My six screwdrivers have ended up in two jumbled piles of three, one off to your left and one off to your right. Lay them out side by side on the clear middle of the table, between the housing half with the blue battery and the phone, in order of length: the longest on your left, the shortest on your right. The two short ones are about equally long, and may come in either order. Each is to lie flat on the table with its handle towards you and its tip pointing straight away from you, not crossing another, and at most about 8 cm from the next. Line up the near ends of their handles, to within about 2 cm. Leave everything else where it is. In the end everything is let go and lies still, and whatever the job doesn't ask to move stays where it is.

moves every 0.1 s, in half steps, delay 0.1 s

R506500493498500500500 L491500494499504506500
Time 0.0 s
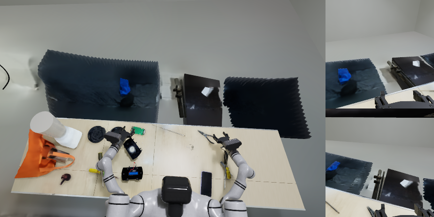C565 R600788333483558580598498522066e585751224 L439786343525556579595501469066e441751230

R509502488494500499500 L482502488498506510500
R530504462482500496500 L450504461491518529500
R547504439473500493500e573476480 L421508436484532548500e399460476
R563504425467500490500e589466480 L392508421480542557500e380440477
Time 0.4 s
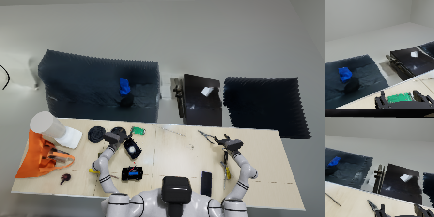C565 R603789328483565574598500522066e589749223 L433787337525563574590514458066e434748229

R570506414464498487500 L379508411477546560500
R572504412462498489500 L377506413476550556500
R570502416462498489500 L383508412475554552500
R569502418464498489500 L381504412474556547500
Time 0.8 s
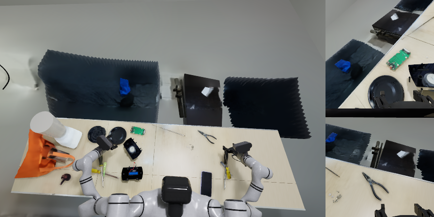C565 R616790310488583554597499523066e605742221 L410789320518582555557537426066e412734227

R565502417463498491500 L384504410471558544500
R568502415463500491500 L385502415472560539500
R567500417463498491500 L388500418471562534500
R565500417463498491500 L388500418468562529500
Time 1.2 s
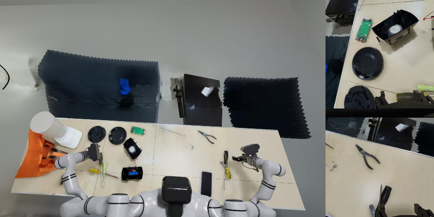C565 R629792292493595530597500524066e616733223 L386791300510595529505529404066e400719230

R565500419464500489500 L389498422469564526500
R556500429469500491500 L404496436473554518500
R547498443475498494500 L422496446476544513500
R529498466484500496500 L455496473486526507500
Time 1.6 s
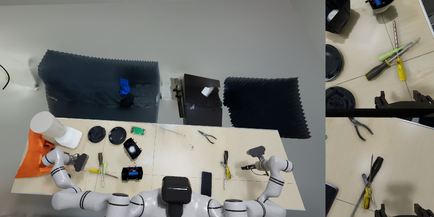C565 R641792276498600506597500525066e622726226 L365792283502600505459505409066e396708239

R516498485493500496500 L477496492495510505500
R506500493 L491498502
L496498499
hold
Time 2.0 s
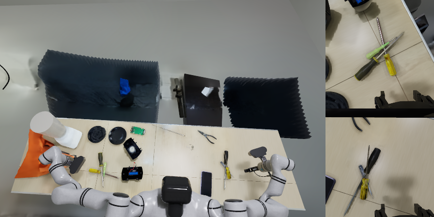C565 R644792273500600501597500525066e624723227 L361792281500600500451500413066e396706243

hold
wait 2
R491508496500502500467 L503506505500506500480
R481516491502504500467 L509514513500512500480
R444546474503508503479 L531544542500540500488
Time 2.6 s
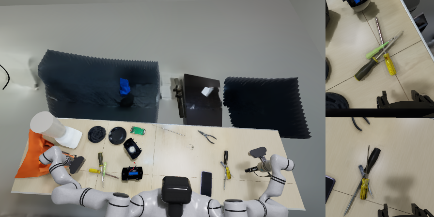C565 R643793272501600501597499524047e622725225 L361793281499600500448500415053e397707244

R417570462507514504500 L550568567500564498500
R398578455509514506500 L567574590501576496500
R398574455509516504500 L571570599500584498500
R427550468505512503500 L560546584502566499500
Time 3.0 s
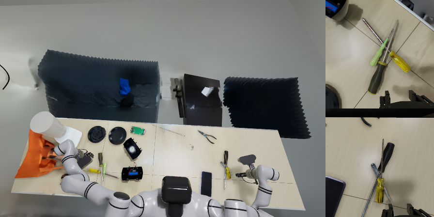C565 R627805265500600506599499516034e612735214 L370805294500600500414500450046e402711254

R459526482503506503500 L547522561502544499500
R486508497 L521508526500522500500
R494504501 L510502511
hold
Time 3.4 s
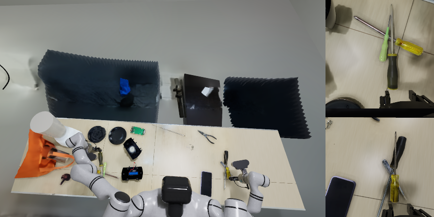C565 R620810261499600508599500512034e604740207 L377810305500600501403501475046e408713264

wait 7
L502510490
L504520482
L508546459
L513564446
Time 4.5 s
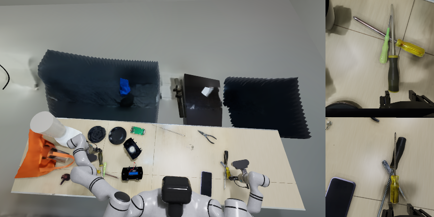C565 R620811262499600508599500512034e604740207 L378813303500600501403500476046e407715261

L509566455
L504558474
L505538497
L505526503
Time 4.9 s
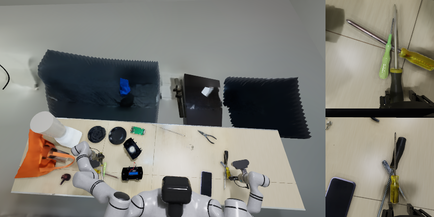C565 R620811262499600508599500512034e604740207 L379825295500600500403500475046e408721257

L501512504
L503504505
L503500505
hold
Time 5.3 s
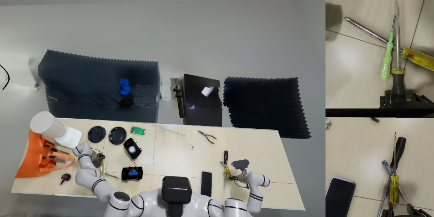C565 R620811262499600508599500512034e604740207 L380827296500600500403500475046e410722259

hold
hold
hold
L500500500500502500460
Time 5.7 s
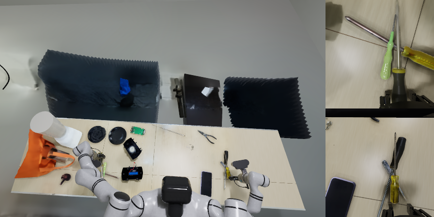C565 R620811262499600508599500512034e604740207 L380827296500600500403500476046e410722259

L500500500500502500460
L500500500500500500468
L500500500500500500472
L500500500500500500472
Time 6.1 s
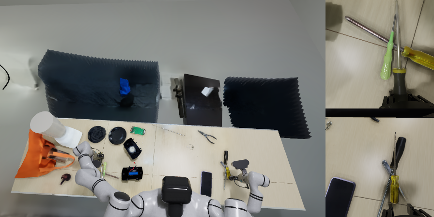C565 R620811262499600508599500512034e604740207 L380827296500600500403500476029e410722259

L500500500500500500472
L500486500
L500472500
L510434492500490502490
L524402487500478502490
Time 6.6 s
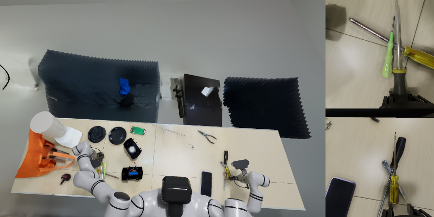C565 R620811262499600508599500512034e604740207 L382822297501600501404501474029e408722255

L560398473498456501490
L592406467498432501490
L619442467500422502490
L626474464500416502490
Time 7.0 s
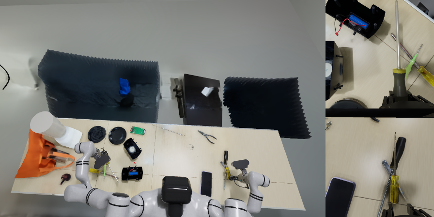C565 R620811262499600508599500512034e604740207 L398803294499600501423500436029e403722242

L642494466500416500490
L641502470500416500490
L644504473500416498490
L648502476500416498490
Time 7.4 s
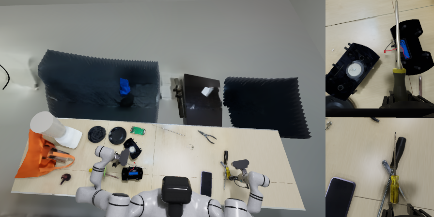C565 R620811262499600508599500512034e604740207 L426800287497600501482500402029e413734241

L650502474500416500490
L650502476500416500490e596546535
L652502477500416498490e592532535
L645500477500418498490
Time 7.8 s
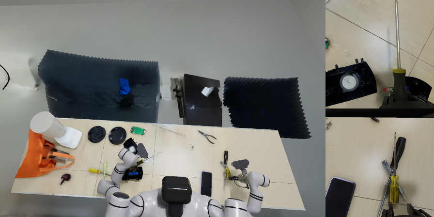C565 R620811262499600508599500512034e604740207 L456801281496600498550500413029e433745246

L648516476500418498490
L646534475500418500490e605520499
L644550473500420498490e565504513
L635560479500426498490
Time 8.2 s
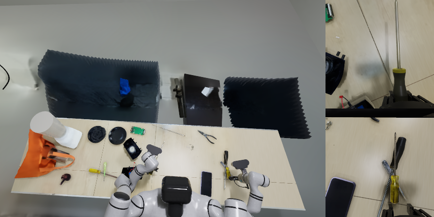C565 R620811262499600508599500512034e604740207 L485807275498600496593501464029e451749250

L590544487500450500490
L559522494500474498490
L527508498500488500490
L508500500e491486529
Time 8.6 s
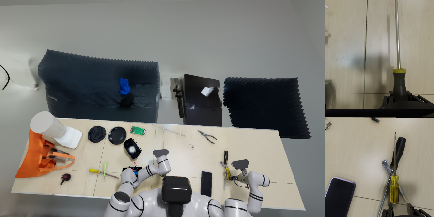C565 R620811262499600508599500512034e604740207 L502814272500600495600500499029e456747255

Le488490524
L497500505
hold
hold
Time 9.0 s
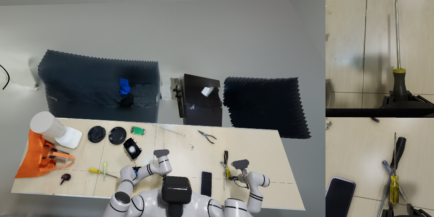C565 R620811262499600508599500512034e604740207 L502814272500600495600500499029e455746258

hold
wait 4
R498500510500500500484 L500510502
R497500520500500500484 L501520504502502500490
R494498550502500500491 L500538502
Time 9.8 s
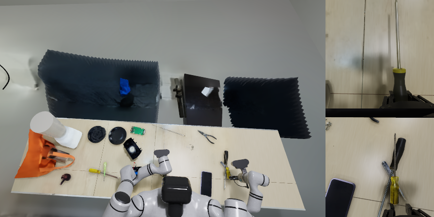C565 R620811263499600508599500511024e605740209 L503816273500600495600500498029e455746259

R492498574504502501500 L498552501e478492515
R491504590506500499500 L498546500e478486523
R492510593506500499500 L496534507
R489526590506500499500 L499522504
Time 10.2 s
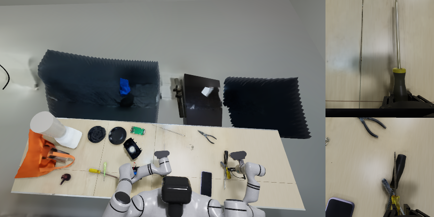C565 R618812278499599511600500510019e606741220 L503825273499600496600501498029e452745261

R489542588506500499500 L500510500
R490540559 L500504498e490484524
R494528535 Le488480532
R499516514 L496500507
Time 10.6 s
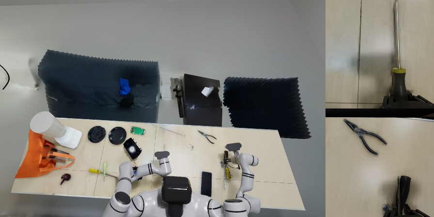C565 R617819292499599514600500509019e604742230 L503827272500600495600500498029e452743263

R499506506 L497500503
hold
Le495492513
Le493490513
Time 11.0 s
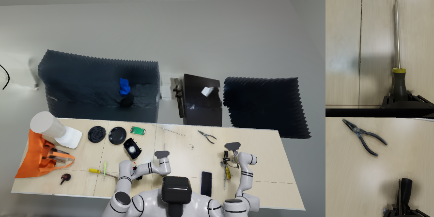C565 R616821293499599514600500509019e604743232 L503827273499600496600501498029e451742265

L499500504
hold
hold
R500500500502500500481 L500500500500502498514
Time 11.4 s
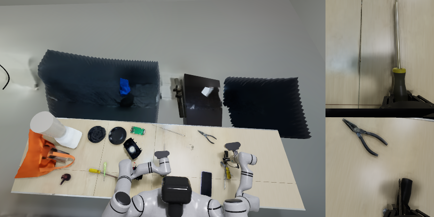C565 R616821293499599514600500509019e604743231 L503827273499600496600501498029e451741266

R500500500502500500481 L500500500500500498511
R500502498500502500492 L500500500500500500508
hold
hold
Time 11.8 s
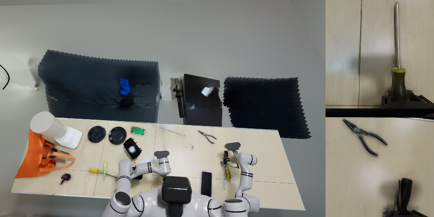C565 R616821293499599515600500509004e604743231 L503827273500600496600500497038e450741266

hold
R498486500 L498486500
R498472500 L498472500
R475452500498500500498 L474434506500518500500
R453440499496500499498 L453402509502536500500e454454547
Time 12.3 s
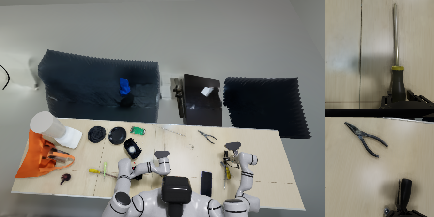C565 R615817293499599514600500508004e603743232 L502822272500600495600499494038e448739268

R410460505494500499498 L409406521506560501500e417436546
R378486502490502500498 L381416525508584500500
R355496504489500502498 L362450528508586500500
R355498506492500500498 L360480526506588499500
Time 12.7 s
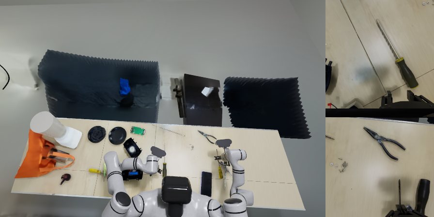C565 R595810294500600509600500505004e597745238 L485804274501600499582499443038e431726273

R351498505492500500498 L355494523504588499500
R351498503489502502498e441496558 L357498521505586497500
R353500504489502502498e444488561 L355500521505586497500e400400410
R358500507490498500498 L354500518503586497500e430406415
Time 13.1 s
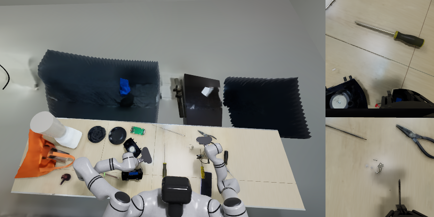C565 R565810294500600502600500501004e582746248 L458802279505600501523500403038e405707263

R356510507492498500498 L356498519501590496500
R355522504492500500498 L360498518499588496500e471430450
R413514502e474474541 L397496517501562496500e483458467
R445506505 L398496515499562496500e490474475
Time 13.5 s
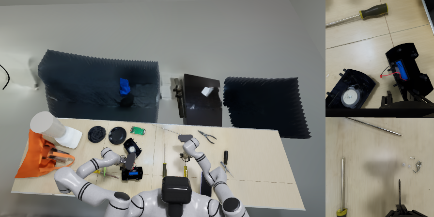C565 R538813295500600495600500500004e568742259 L434803281507600497464500407038e396693252

R480504507 L430498510499540498500
R456506502498500500498 L426500509498544500500
R471506501e495478528 L445500507499542498500
R483500502 L424516507496548499500
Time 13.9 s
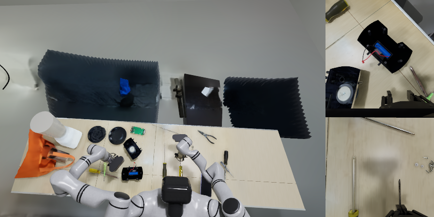C565 R530815295500600493600500499004e565739263 L417803284507600493431500428038e395691249

R505500505 L447516506499542498500
R501500504 L430522508497550497500
Re516484518 L410534513495574497500
Re522482522 L400540515496572499500
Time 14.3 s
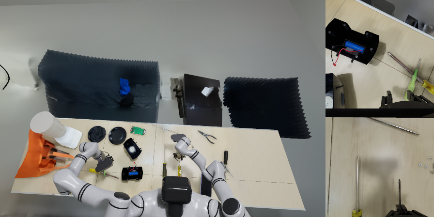C565 R528815295500600493600500500004e566738265 L401807286505599489407500463038e396695251

R505498505 L449528508497546497500
R505498505 L479512503498518500500
L495504505500508498500
Re513488513
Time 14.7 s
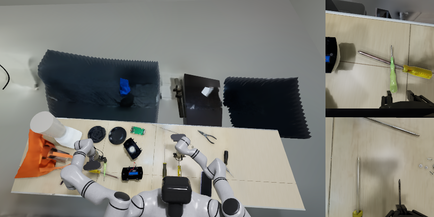C565 R528815296500600494600500500004e568736267 L390811287501599486400500492038e399702255

Re513488513
R501498504
hold
hold
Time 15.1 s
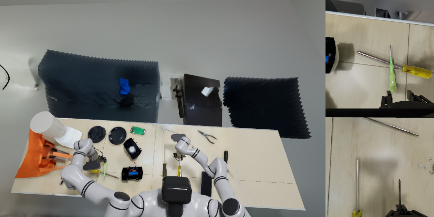C565 R529815296500600494600500500004e569735268 L389811287502599486400501493038e399702256

hold
hold
hold
hold
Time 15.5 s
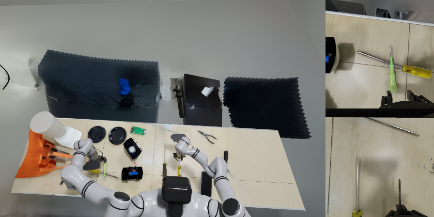C565 R529815296500600494600500500004e569735269 L389811287502599486400501492038e399702255

R500510500 L501508494500498500500
R500520500 L503518488500496500500
R500540498 L504544482500496502500
R501554496e501496502 L503564480501494502500
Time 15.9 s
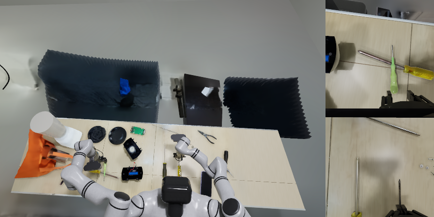C565 R529818296500600494600500500004e569735268 L390814287502599487400501491038e399704255

R501548496e504492507 L503564486
R501534502 L500556490
R500520502 L503540497
R499512498 L506526501
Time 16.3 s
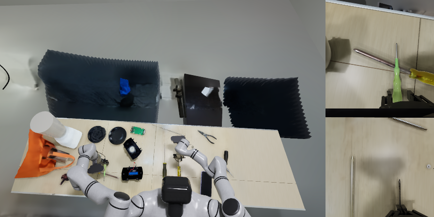C565 R529826296500600494600500499004e569735269 L390826284502599487401500488038e402711255

R499506498 L501512502
Re507486514 L500506500
Re509486514
hold
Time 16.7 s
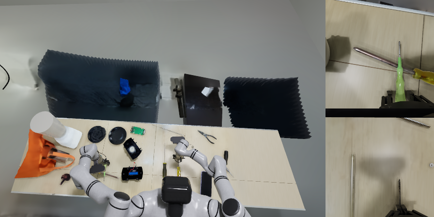C565 R528827295500600493600500500004e569734270 L391828284502599487401500488038e403713256

hold
hold
hold
hold
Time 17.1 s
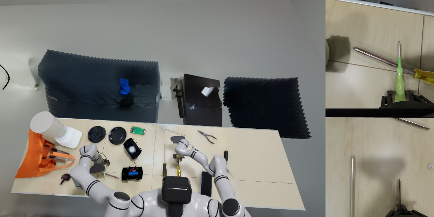C565 R529827296500600494600500500004e569733270 L390828284502599487401500488038e403713256

hold
hold
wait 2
R500500500500500502514 L500500500500500500462
R500500500500500502511 L500500500500500500462
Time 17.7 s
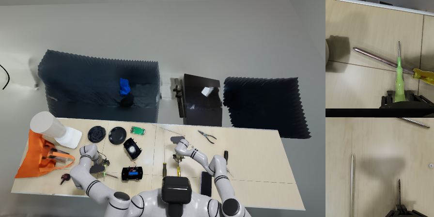C565 R529827295500600493600500500005e569733270 L390828284502599487401500488031e403713256

R501500502500500500507 L500500500500500500476
L500500500500500500483
L500500500500500500483
L500500500500500500483
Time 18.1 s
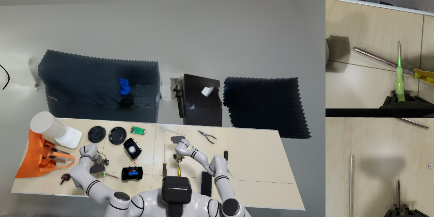C565 R529827296500600493600500500013e570733271 L390828284502599487401500488018e403713256

R502486500500498500500 L504486499
R504470499500496500500 L508470500500496500490
R536440505500472500500 L535432492500476502490
R562416509500450498500 L561400486501458502490
R597434517503432497500 L586396484503446505490
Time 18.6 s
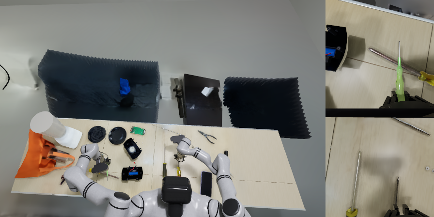C565 R532818296500600493599501516013e575731272 L399819284504599488403501475018e399705253

R567472512502456499500e557472510 L551440485501464506490
R580484511500454498500 L568442490501462504490
R595486515501416502500 L605450484502434507490
R577494514502454499500 L576474493503462503490e499496498
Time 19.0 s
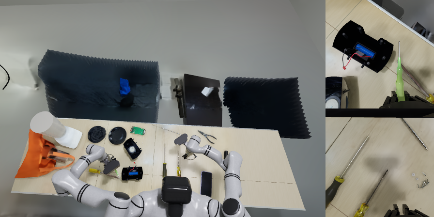C565 R547811298502600495579502562013e588724274 L416804281504599490421497439018e396693250

R578500510502454499500 L574486493501464502490e502516507
R546500505501458502500 L556492489499466504490
R578500508500454498500 L589496490500462502490
R593500514501416502500 L615500484500430508490
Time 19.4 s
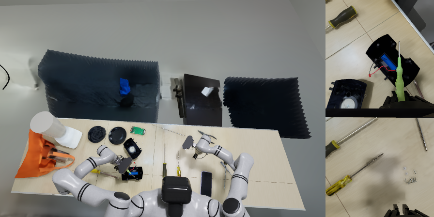C565 R561811300502600497551501586013e601720271 L431801279504600493444496418018e397695253

R624500515502412500500e574470458 L652500483501430502490
R624500515502412500500e566470456 L652500485499426504490
R622500515500412502500 L656498484497426503490e590602577
R620500514500412502500 L657498482497430503490e612604572
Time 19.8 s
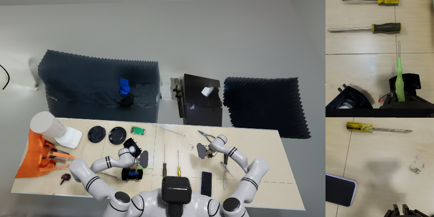C565 R583811303501600500480500598013e613714264 L458801276502600494500494400018e407708265

R620498514500414500500 L655498480496430501490
R618500512500414500500 L653498479496430499490
R614500513500416502500 L654500477496428501490
R608498512498420501500 L654500477494428501490
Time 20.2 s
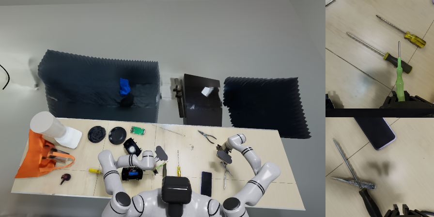C565 R606811306500600500420500560013e620708259 L489801273503600493557492418018e433725276

R580498509498442500500 L652516475492430498490
R551498508500462500500 L650534474493428496490
R521500505500480502500 L648550474495428497490
R506500499 L645558471495430497490
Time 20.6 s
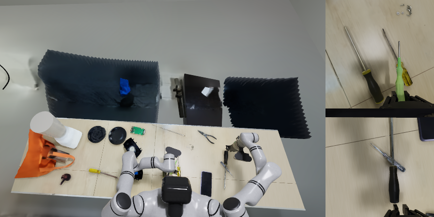C565 R622811308500600499403500523013e620707260 L519807270508599492592490463018e459733275

R496500501 L613540474495446497490e580462517
L581518487497466495490
L541506500500484498490
L515500497e516472518
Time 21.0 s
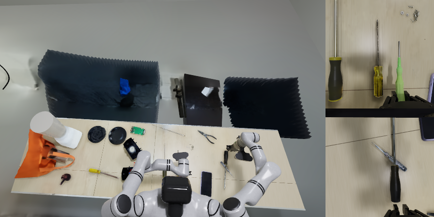C565 R622811308500600499403500523013e620707260 L539815267512599493599487499018e475729276

Le505480514
L501498504
hold
hold
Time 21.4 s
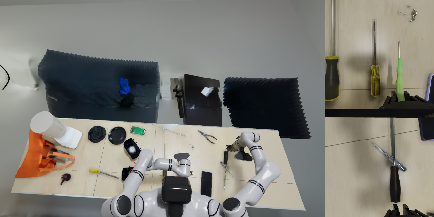C565 R622811308500600499403500523013e620707260 L541815266512599493599488499018e477726277

hold
hold
R496510489500500500532 L498510501
R494520480500498500532 L498520501500498500490
R495542462500498500521 L500538500
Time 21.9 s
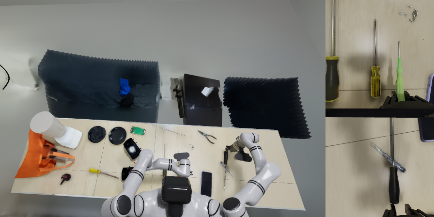C565 R621812307499600499402500522033e620708259 L540816267512599493599488500018e477726277

R492562449500500500505 L503552497e511496498
R493564459 L501546494e514488503
R498556481 L505532497
R499538498 L504518499
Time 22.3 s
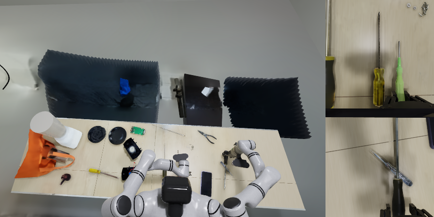C565 R620823300499600498402500522045e621713254 L540825267512599493599488501018e479726277

R497526497 L504508499
R500514500 L502504499
R500506500
Le504486507
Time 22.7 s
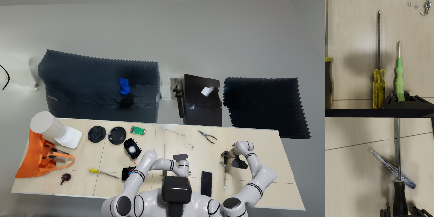C565 R619827299499600498402499522045e619716255 L540827267512599493599488501018e480725277

Le504486507
L501498502
hold
hold
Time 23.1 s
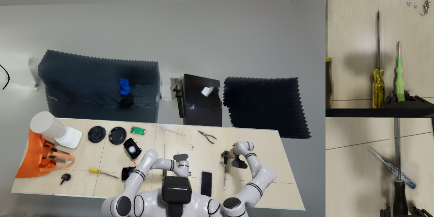C565 R620827299499600499402499522045e619716255 L540827267512599493599488500018e481724278

hold
hold
hold
hold
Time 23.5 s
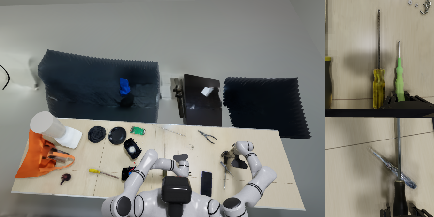C565 R620828300499600499402500522045e619716255 L540827266512599493599488501018e481723278

hold
R500500500500500500460 L500500500498500500514
R500500500500500500460 L500500500498500500511
R500500500500500500469 L501500502500498500508
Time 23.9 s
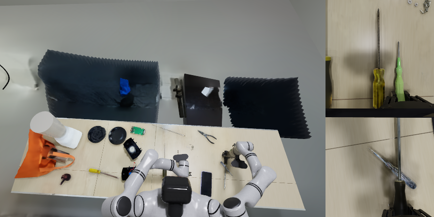C565 R620828299499600499402500522030e619716255 L540827266512599493599488500023e481723278

R500500500500500500473
R500500500500500500473
R500500500500500500473
hold
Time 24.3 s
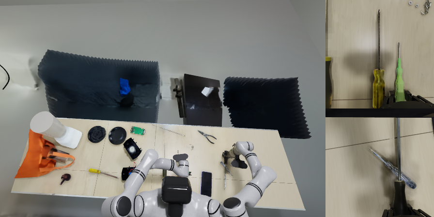C565 R620828299499600499402500522029e619716255 L540827267513599493599487501028e481723278

R496484499500502500490 L496486499
R492470498500504498490 L492472500500502500500
R465446492499524498490 L457434506502512500500
R438430485499544496490 L425402511501520502500
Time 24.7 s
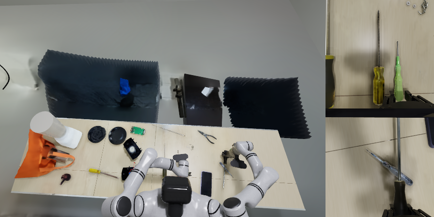C565 R616823299499600499404500528029e621714254 L539822265513599491599487498028e478721281

R408448482501558496490 L387404524503528503500
R442478486499536496490 L422450525505518503500
R422490483499540498490 L409456521503516503500
R388494477499574494490 L379460508501532502500
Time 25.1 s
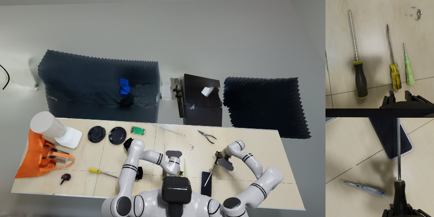C565 R601815296501600498422502562029e622711255 L522806266510599491597488480028e463710289

R350498474499576498490 L349480521505534505500
R357500472497576497490e430570537 L348494517505534503500
R353500471497576497490e414576533 L350498516503534503500e360482466
R349502468496578499490 L352500516503534503500e358482448
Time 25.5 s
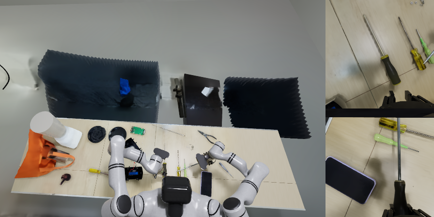C565 R574815290503600496474505597029e611721261 L493802268506599491587490452028e439702290

R349500470496578499490 L349502511503532503500
R351498470494578501490 L348502509503532503500
R349498468494578501490 L347500511503530503500
R350500466496578501490 L347500511503530503500e403450399
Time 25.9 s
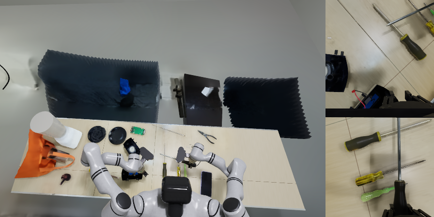C565 R545815285500600491538508592029e590732266 L464802270503600492569491428028e414694277

R350498464495578503490 L346500508505530503500e417454392
R352498465495580503490 L344502500503530505500
R352498465495580503490 L345498502503530505500
R356498465495576505490e423464531 L349498505503530503500e474456422
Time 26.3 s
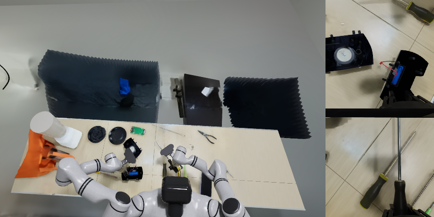C565 R515815278494599490586510549029e568737266 L433803272501600494544495410028e399682258

R363498471499570506490 L349498503502530500500e478474427
R403496485501550504490 L351500493500528500500
R432494490501530502490 L353500498502528500500
R470498497500514500490e474462523 L356512498504528499500
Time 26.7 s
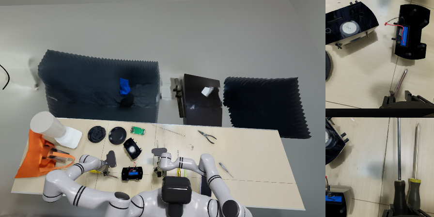C565 R491815273487599493599514503029e555729271 L402802274499600497515497401028e395678246

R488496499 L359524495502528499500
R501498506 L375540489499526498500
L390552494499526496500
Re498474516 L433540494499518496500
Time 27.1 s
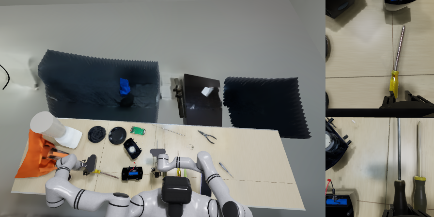C565 R488815272486599494599514501029e552725274 L370807275497600500490499401028e394688241

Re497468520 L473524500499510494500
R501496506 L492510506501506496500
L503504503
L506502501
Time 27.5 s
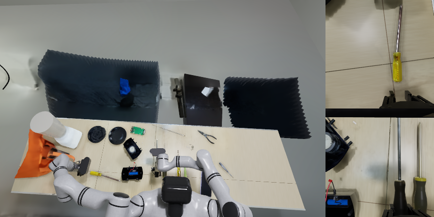C565 R488814273486599494599514501029e552722276 L363811274500600500482500402028e395699244

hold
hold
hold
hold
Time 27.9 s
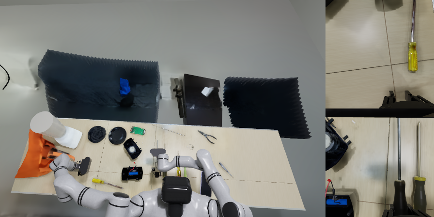C565 R488814272486599494599514500029e552721276 L364811274500600500482500402028e395699244

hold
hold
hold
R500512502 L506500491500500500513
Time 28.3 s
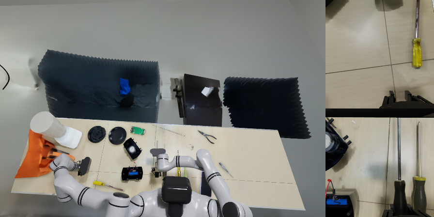C565 R488814272486599494599514500029e551721276 L364811274500600500482500402028e395699244

R500522502 L514500483500500500513
R500538500 L529498458500500500508
R499552498500502500490e488508491 L542496438
R499548496e485504492 L545506422
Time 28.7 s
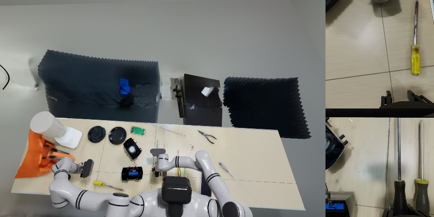C565 R489820273486599494599514500029e550722275 L370812270501600501482501402040e393694239

R497536497 L544516426
R497522497 L545540431
R499510498 L544558437
R497502497 L532560460
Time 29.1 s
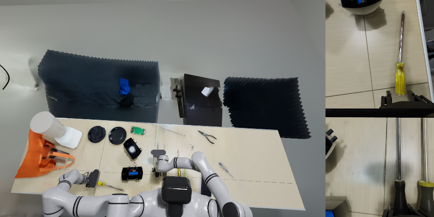C565 R489827273486599494599514499029e548722274 L379818256499600500483500402041e392690231

L518554484
L507538498
L510528500
Re492484506 L505514503
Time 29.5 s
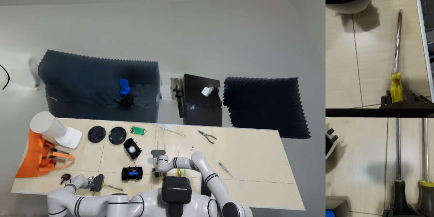C565 R488827273486599494599514499029e547722274 L382827251500600500483500402041e393696229

Re492482506 L506506501
R499498504 Le502506492
hold
L503500497
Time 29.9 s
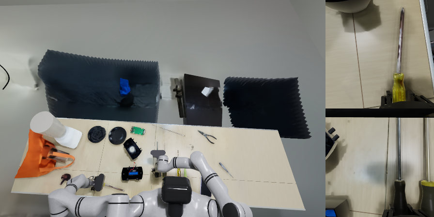C565 R488827273486599494599514500029e547720275 L383828252500600500482500402041e393698229

hold
hold
hold
hold
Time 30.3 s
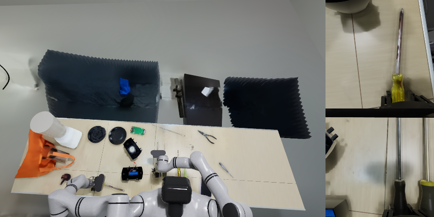C565 R488827273486599494599514499029e547720275 L383828252500600500482500402041e393698229

hold
hold
hold
hold
R500500500500500500514 L498500500500500500460
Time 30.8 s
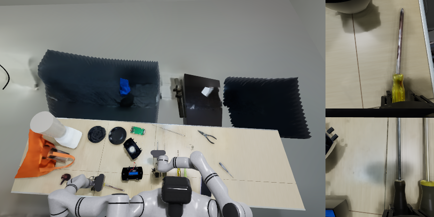C565 R488827273486599494599514499029e546720275 L383828252500600500482500402041e393698229

R500500500500500500511 L498500500500500500460
R500500500500500500508 L500502498500500500474
L500502500500500500476
L500500500500500500476
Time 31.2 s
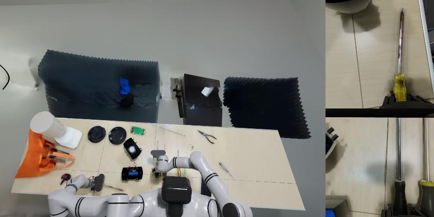C565 R488827273486599494599514499038e547719275 L383828252500600500482500402025e393698229

L500500500500500500476
R504486501500496500500 L500486500
R506470501 L500472500
R534442506500472498500 L503434503500498502490
R559420510500448498500 L511400507500494502490
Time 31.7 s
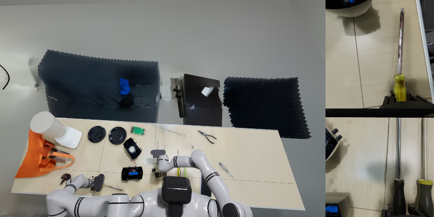C565 R490823272487599493599514506038e549717277 L385824252501600500483500401025e393693229

R589438523503430497500 L540392524500482502490
R609464526505414497500 L571398538499466504490
R620486523505412497500 L595434558501466502490
R570496515502452499500 L559470547503482505490e505482522
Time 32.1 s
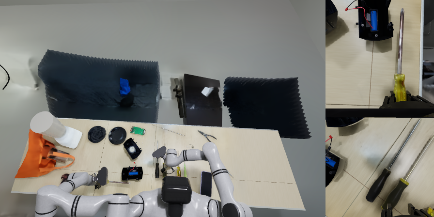C565 R508812275493599489579512561038e561708284 L398805256501600499506499400025e394676233

R571500513503450497500e547504501 L580482552503478503490e499512522
R594500510502416499500e566504499 L617492553500456500490
R619502516503410497500 L647496574502456499490
R619500520504410499500 L647498564502456499490
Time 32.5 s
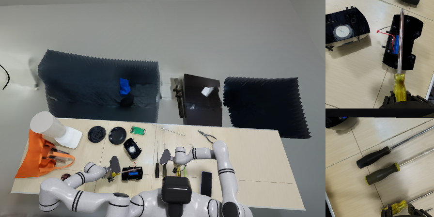C565 R526812277500599489536510593038e574707285 L418802267500600499535499406025e395679241

R617500520504408501500 L646500550502458499490
R617500520503408503500e601496475 L648500535502458499490
R615500519505410503500e608502462 L652498528502456499490e566620594
R619502516504412501500 L654500518500456498490e589620591
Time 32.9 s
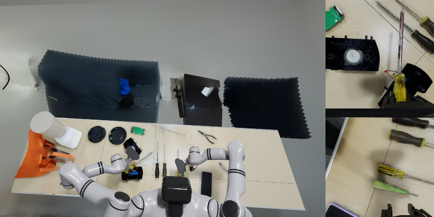C565 R549812281504600494463507593038e591703282 L447802276499600500568501427025e401698259

R619500516501410502500 L656500509501456496490
R617498520503410505500e599478437 L656504494501456496490
R619498518503412503500e596484426 L654506483500456498490
R623502511500414502500 L655530471500456498490
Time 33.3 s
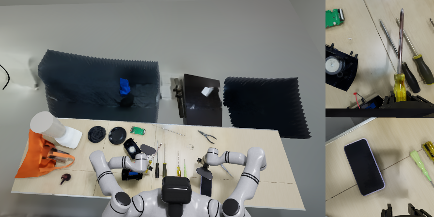C565 R572812285504600499410503544038e610698273 L477802277499600501591501460025e424720274

R620500512500412502500 L654554467500456498490e655588490
R619498518501414502500e555476433 L642556466499460498490e640568474
R618498516499416504500e547492433 L631548468499462498490
R601502506497428503500 L591528481500476498490
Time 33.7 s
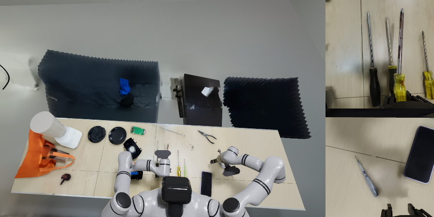C565 R595812288501600501403501476038e622692261 L505813273499600501600501494025e452734275

R587500504498438501500 L557508487499490498490
R548498505500470500500 L523500499e521482517
R516500502500492500500e508512485 L508498500e506474526
Re505514489 L497498505
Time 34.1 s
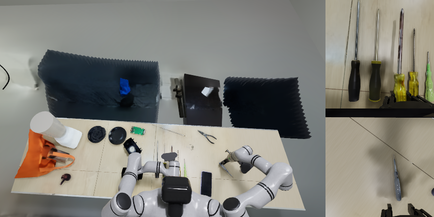C565 R609812290500600501418501443038e626691255 L516815270500600500600500503025e463735274

R502504492 L497500505
R499502494
R499502496
hold
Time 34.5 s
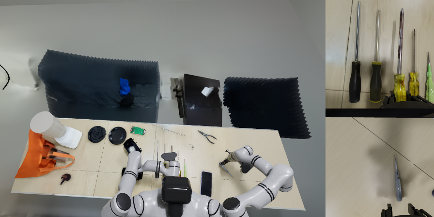C565 R610812289500600500418500442038e627692253 L515815270500600500600500503025e463733275

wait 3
R502510490500498500492 L501510502504498501490
R507520481500498500492 L501520504506498499490
R511544464498494501495 L501536502504498499490
R513562454500492502500 L500552502504496501490e504500499
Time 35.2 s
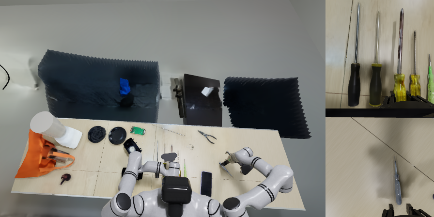C565 R610815287500600500420500440032e627694252 L515818271500600503600500504025e463734275

R508562465 L500546498e507494504
R504554484 L504534499
R498538500e494544490 L502520499
R497526497e496536489 L500510498
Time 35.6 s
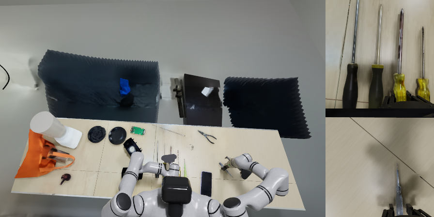C565 R612826281500600500421500438031e627702250 L515827272499600505600501505025e464734275

R499514496 L500504498e503486513
R501506496 Le506482516
L501500504
hold
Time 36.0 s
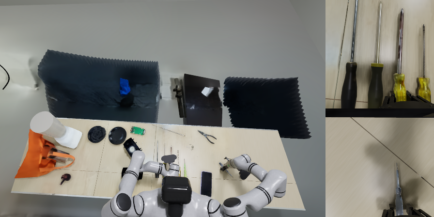C565 R612829281499600500421499439031e627705248 L516828271500600504600500505025e465732276

hold
hold
hold
hold
R500500500500498500469 L500500500500500500514
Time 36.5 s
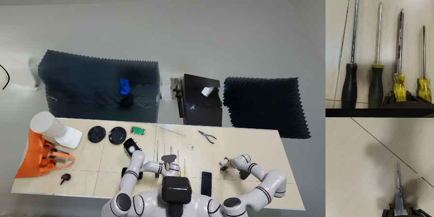C565 R612829281499600500421500439031e627705248 L515828271499600505600500505025e465732276

R500500500500498500469 L500500500500500500511
R500500500500500500482 L500500500500502500508
R500500500500500500487
R500500500500500500487
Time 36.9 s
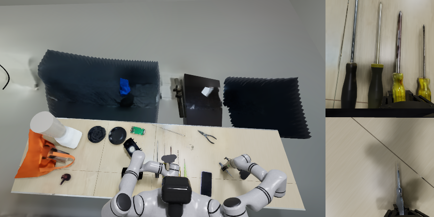C565 R612829281499600500422500438014e627705248 L515828271499600504600500505035e465732276

R500500500500500500487
hold
R498486500500504500490 L498486501
R496472499500506500490 L498472501
R488448499500526498490 L473434508
R478430499500548498490 L450402513
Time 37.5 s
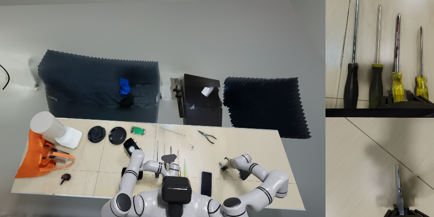C565 R610825280499600500417499444014e628703248 L515823271500600504600500504035e462730278

R466450498500568498490 L405396529500498502500
R460476495499586498490 L373398533498500501500
R447492491498588500490 L350432540
R444498493500588500490e493542494 L349460540498496501500
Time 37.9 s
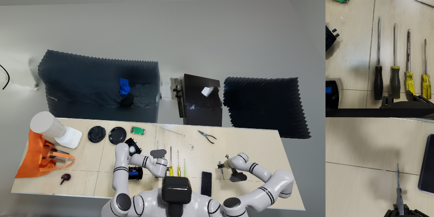C565 R603817280500600500400500500014e629699248 L496802275501600502600499502035e443720283

R443500490500588500490e492552490 L352482532496496501500
R445504483498592500490 L357496531498494501500
R442502486500592500490 L392502519498494501500e409472435
R441502488500590500490 L425500513500494502500e444486450
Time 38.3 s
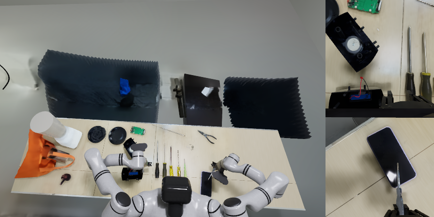C565 R591816278501600500426500567014e626709247 L468798281501600500600499501035e416709275

R441502488500590502490 L464502504
R439502487500590502490 L485500503
R439500487498590501490
R439500487500590502490e454574487
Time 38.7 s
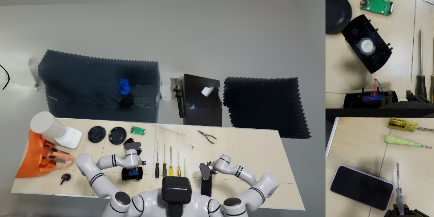C565 R580816276500600500489500599014e621720246 L461799282500600500600500503035e410707270

R441502488500590500490e446576483
R438504483498592501490
R435500488500592502490
R437500489500592502490
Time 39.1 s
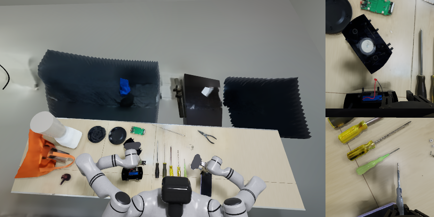C565 R569816274501600500558499582014e610734244 L461799282500600500600500503035e410707269

R437500487500590502490
R439500487500592502490
R445500489500580502490e427542480
R451500490500566502490
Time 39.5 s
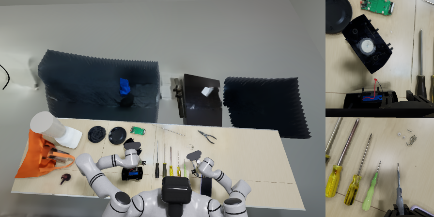C565 R557816273500600500597500525014e597745240 L461799282500600500600500503035e410707269

R469500493500540500490
R484500496500516500490
R497500497498506500490e511492515
Re517490516
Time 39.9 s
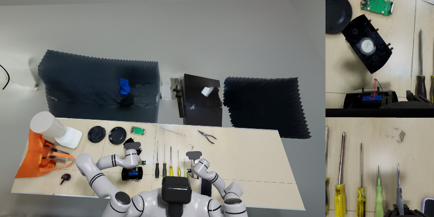C565 R551817271500600500600500499014e589748238 L461798282500600500600500503035e409707269

R503498503
hold
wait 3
R500510500
R501520502
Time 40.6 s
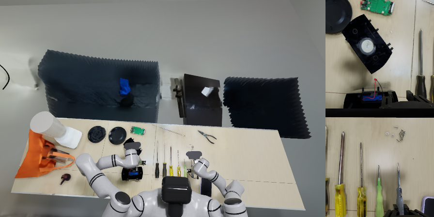C565 R551817271500600500600500499014e591747240 L461798282500600500600500503035e409707269

R501538502502498500490
R501552502e517494498
R502548500e517492506
R505536505
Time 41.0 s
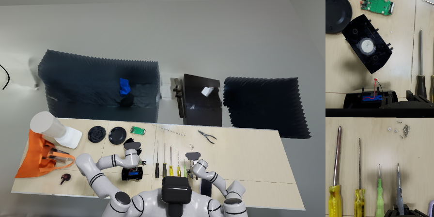C565 R551825271500600500600500500014e592747239 L461798282500600500600500503035e409707269

R501520504
R500510500
R500504500
Re506494510
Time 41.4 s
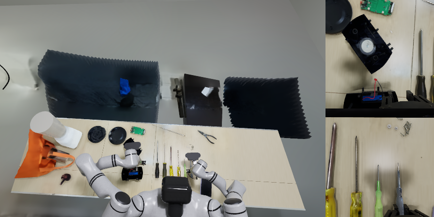C565 R552829272500600500600500500014e593746239 L461798282500600500600500503035e409707269

Re506494510
hold
hold
R500500500500500500514
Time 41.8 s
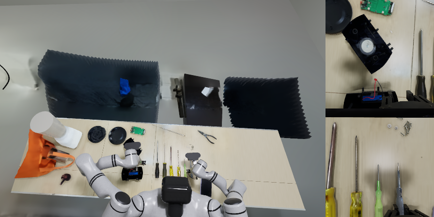C565 R552829272500600500600500500014e594746240 L461798282500600500600500503035e409707269

R498500500500500500511
R498500500500500500508
hold
hold
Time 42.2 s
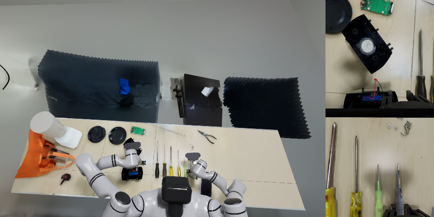C565 R552829272500600500600500500023e594746240 L461798282500600500600500503035e409707269

hold
R496486499
R493472496
R470434487500498500500
R448402475498496500500
R442394478500492502500e455492561
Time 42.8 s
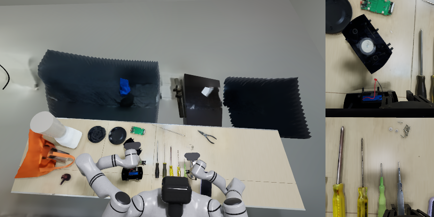C565 R548819270501600500600499499023e591746244 L461798282500600500600500503035e409707269

R451398480500492500500e451484566
R475428492500494498500
R488458497
R500482498e504488519
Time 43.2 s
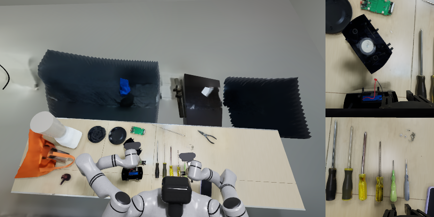C565 R540802267500600500600500503023e583744254 L461798282500600500600500503035e409707269

R500494500e509490514
R503500503
hold
hold
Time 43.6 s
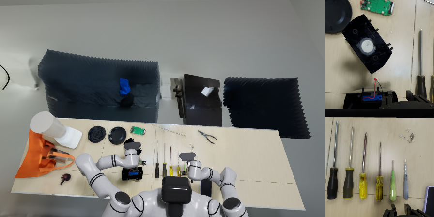C565 R540800266500600500600500503023e583743256 L461798282500600500600500503035e409707269

hold
hold
hold
hold
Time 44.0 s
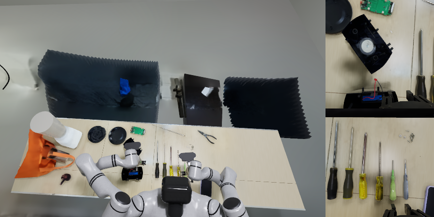C565 R540800266500600500600500503023e583743256 L461798282500600500600500503035e409707269

hold
hold
hold
hold
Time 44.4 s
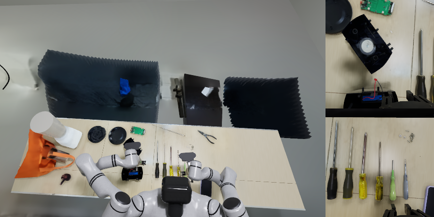C565 R540800266500600500600500503023e583743256 L461798282500600500600500503035e409707269

hold
hold
hold
hold
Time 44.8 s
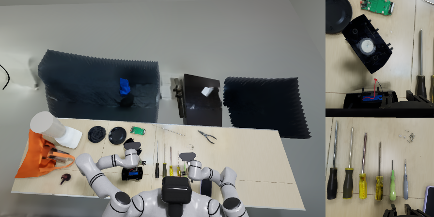C565 R540800266500600500600500503023e583743256 L461798282500600500600500503035e409707269

done
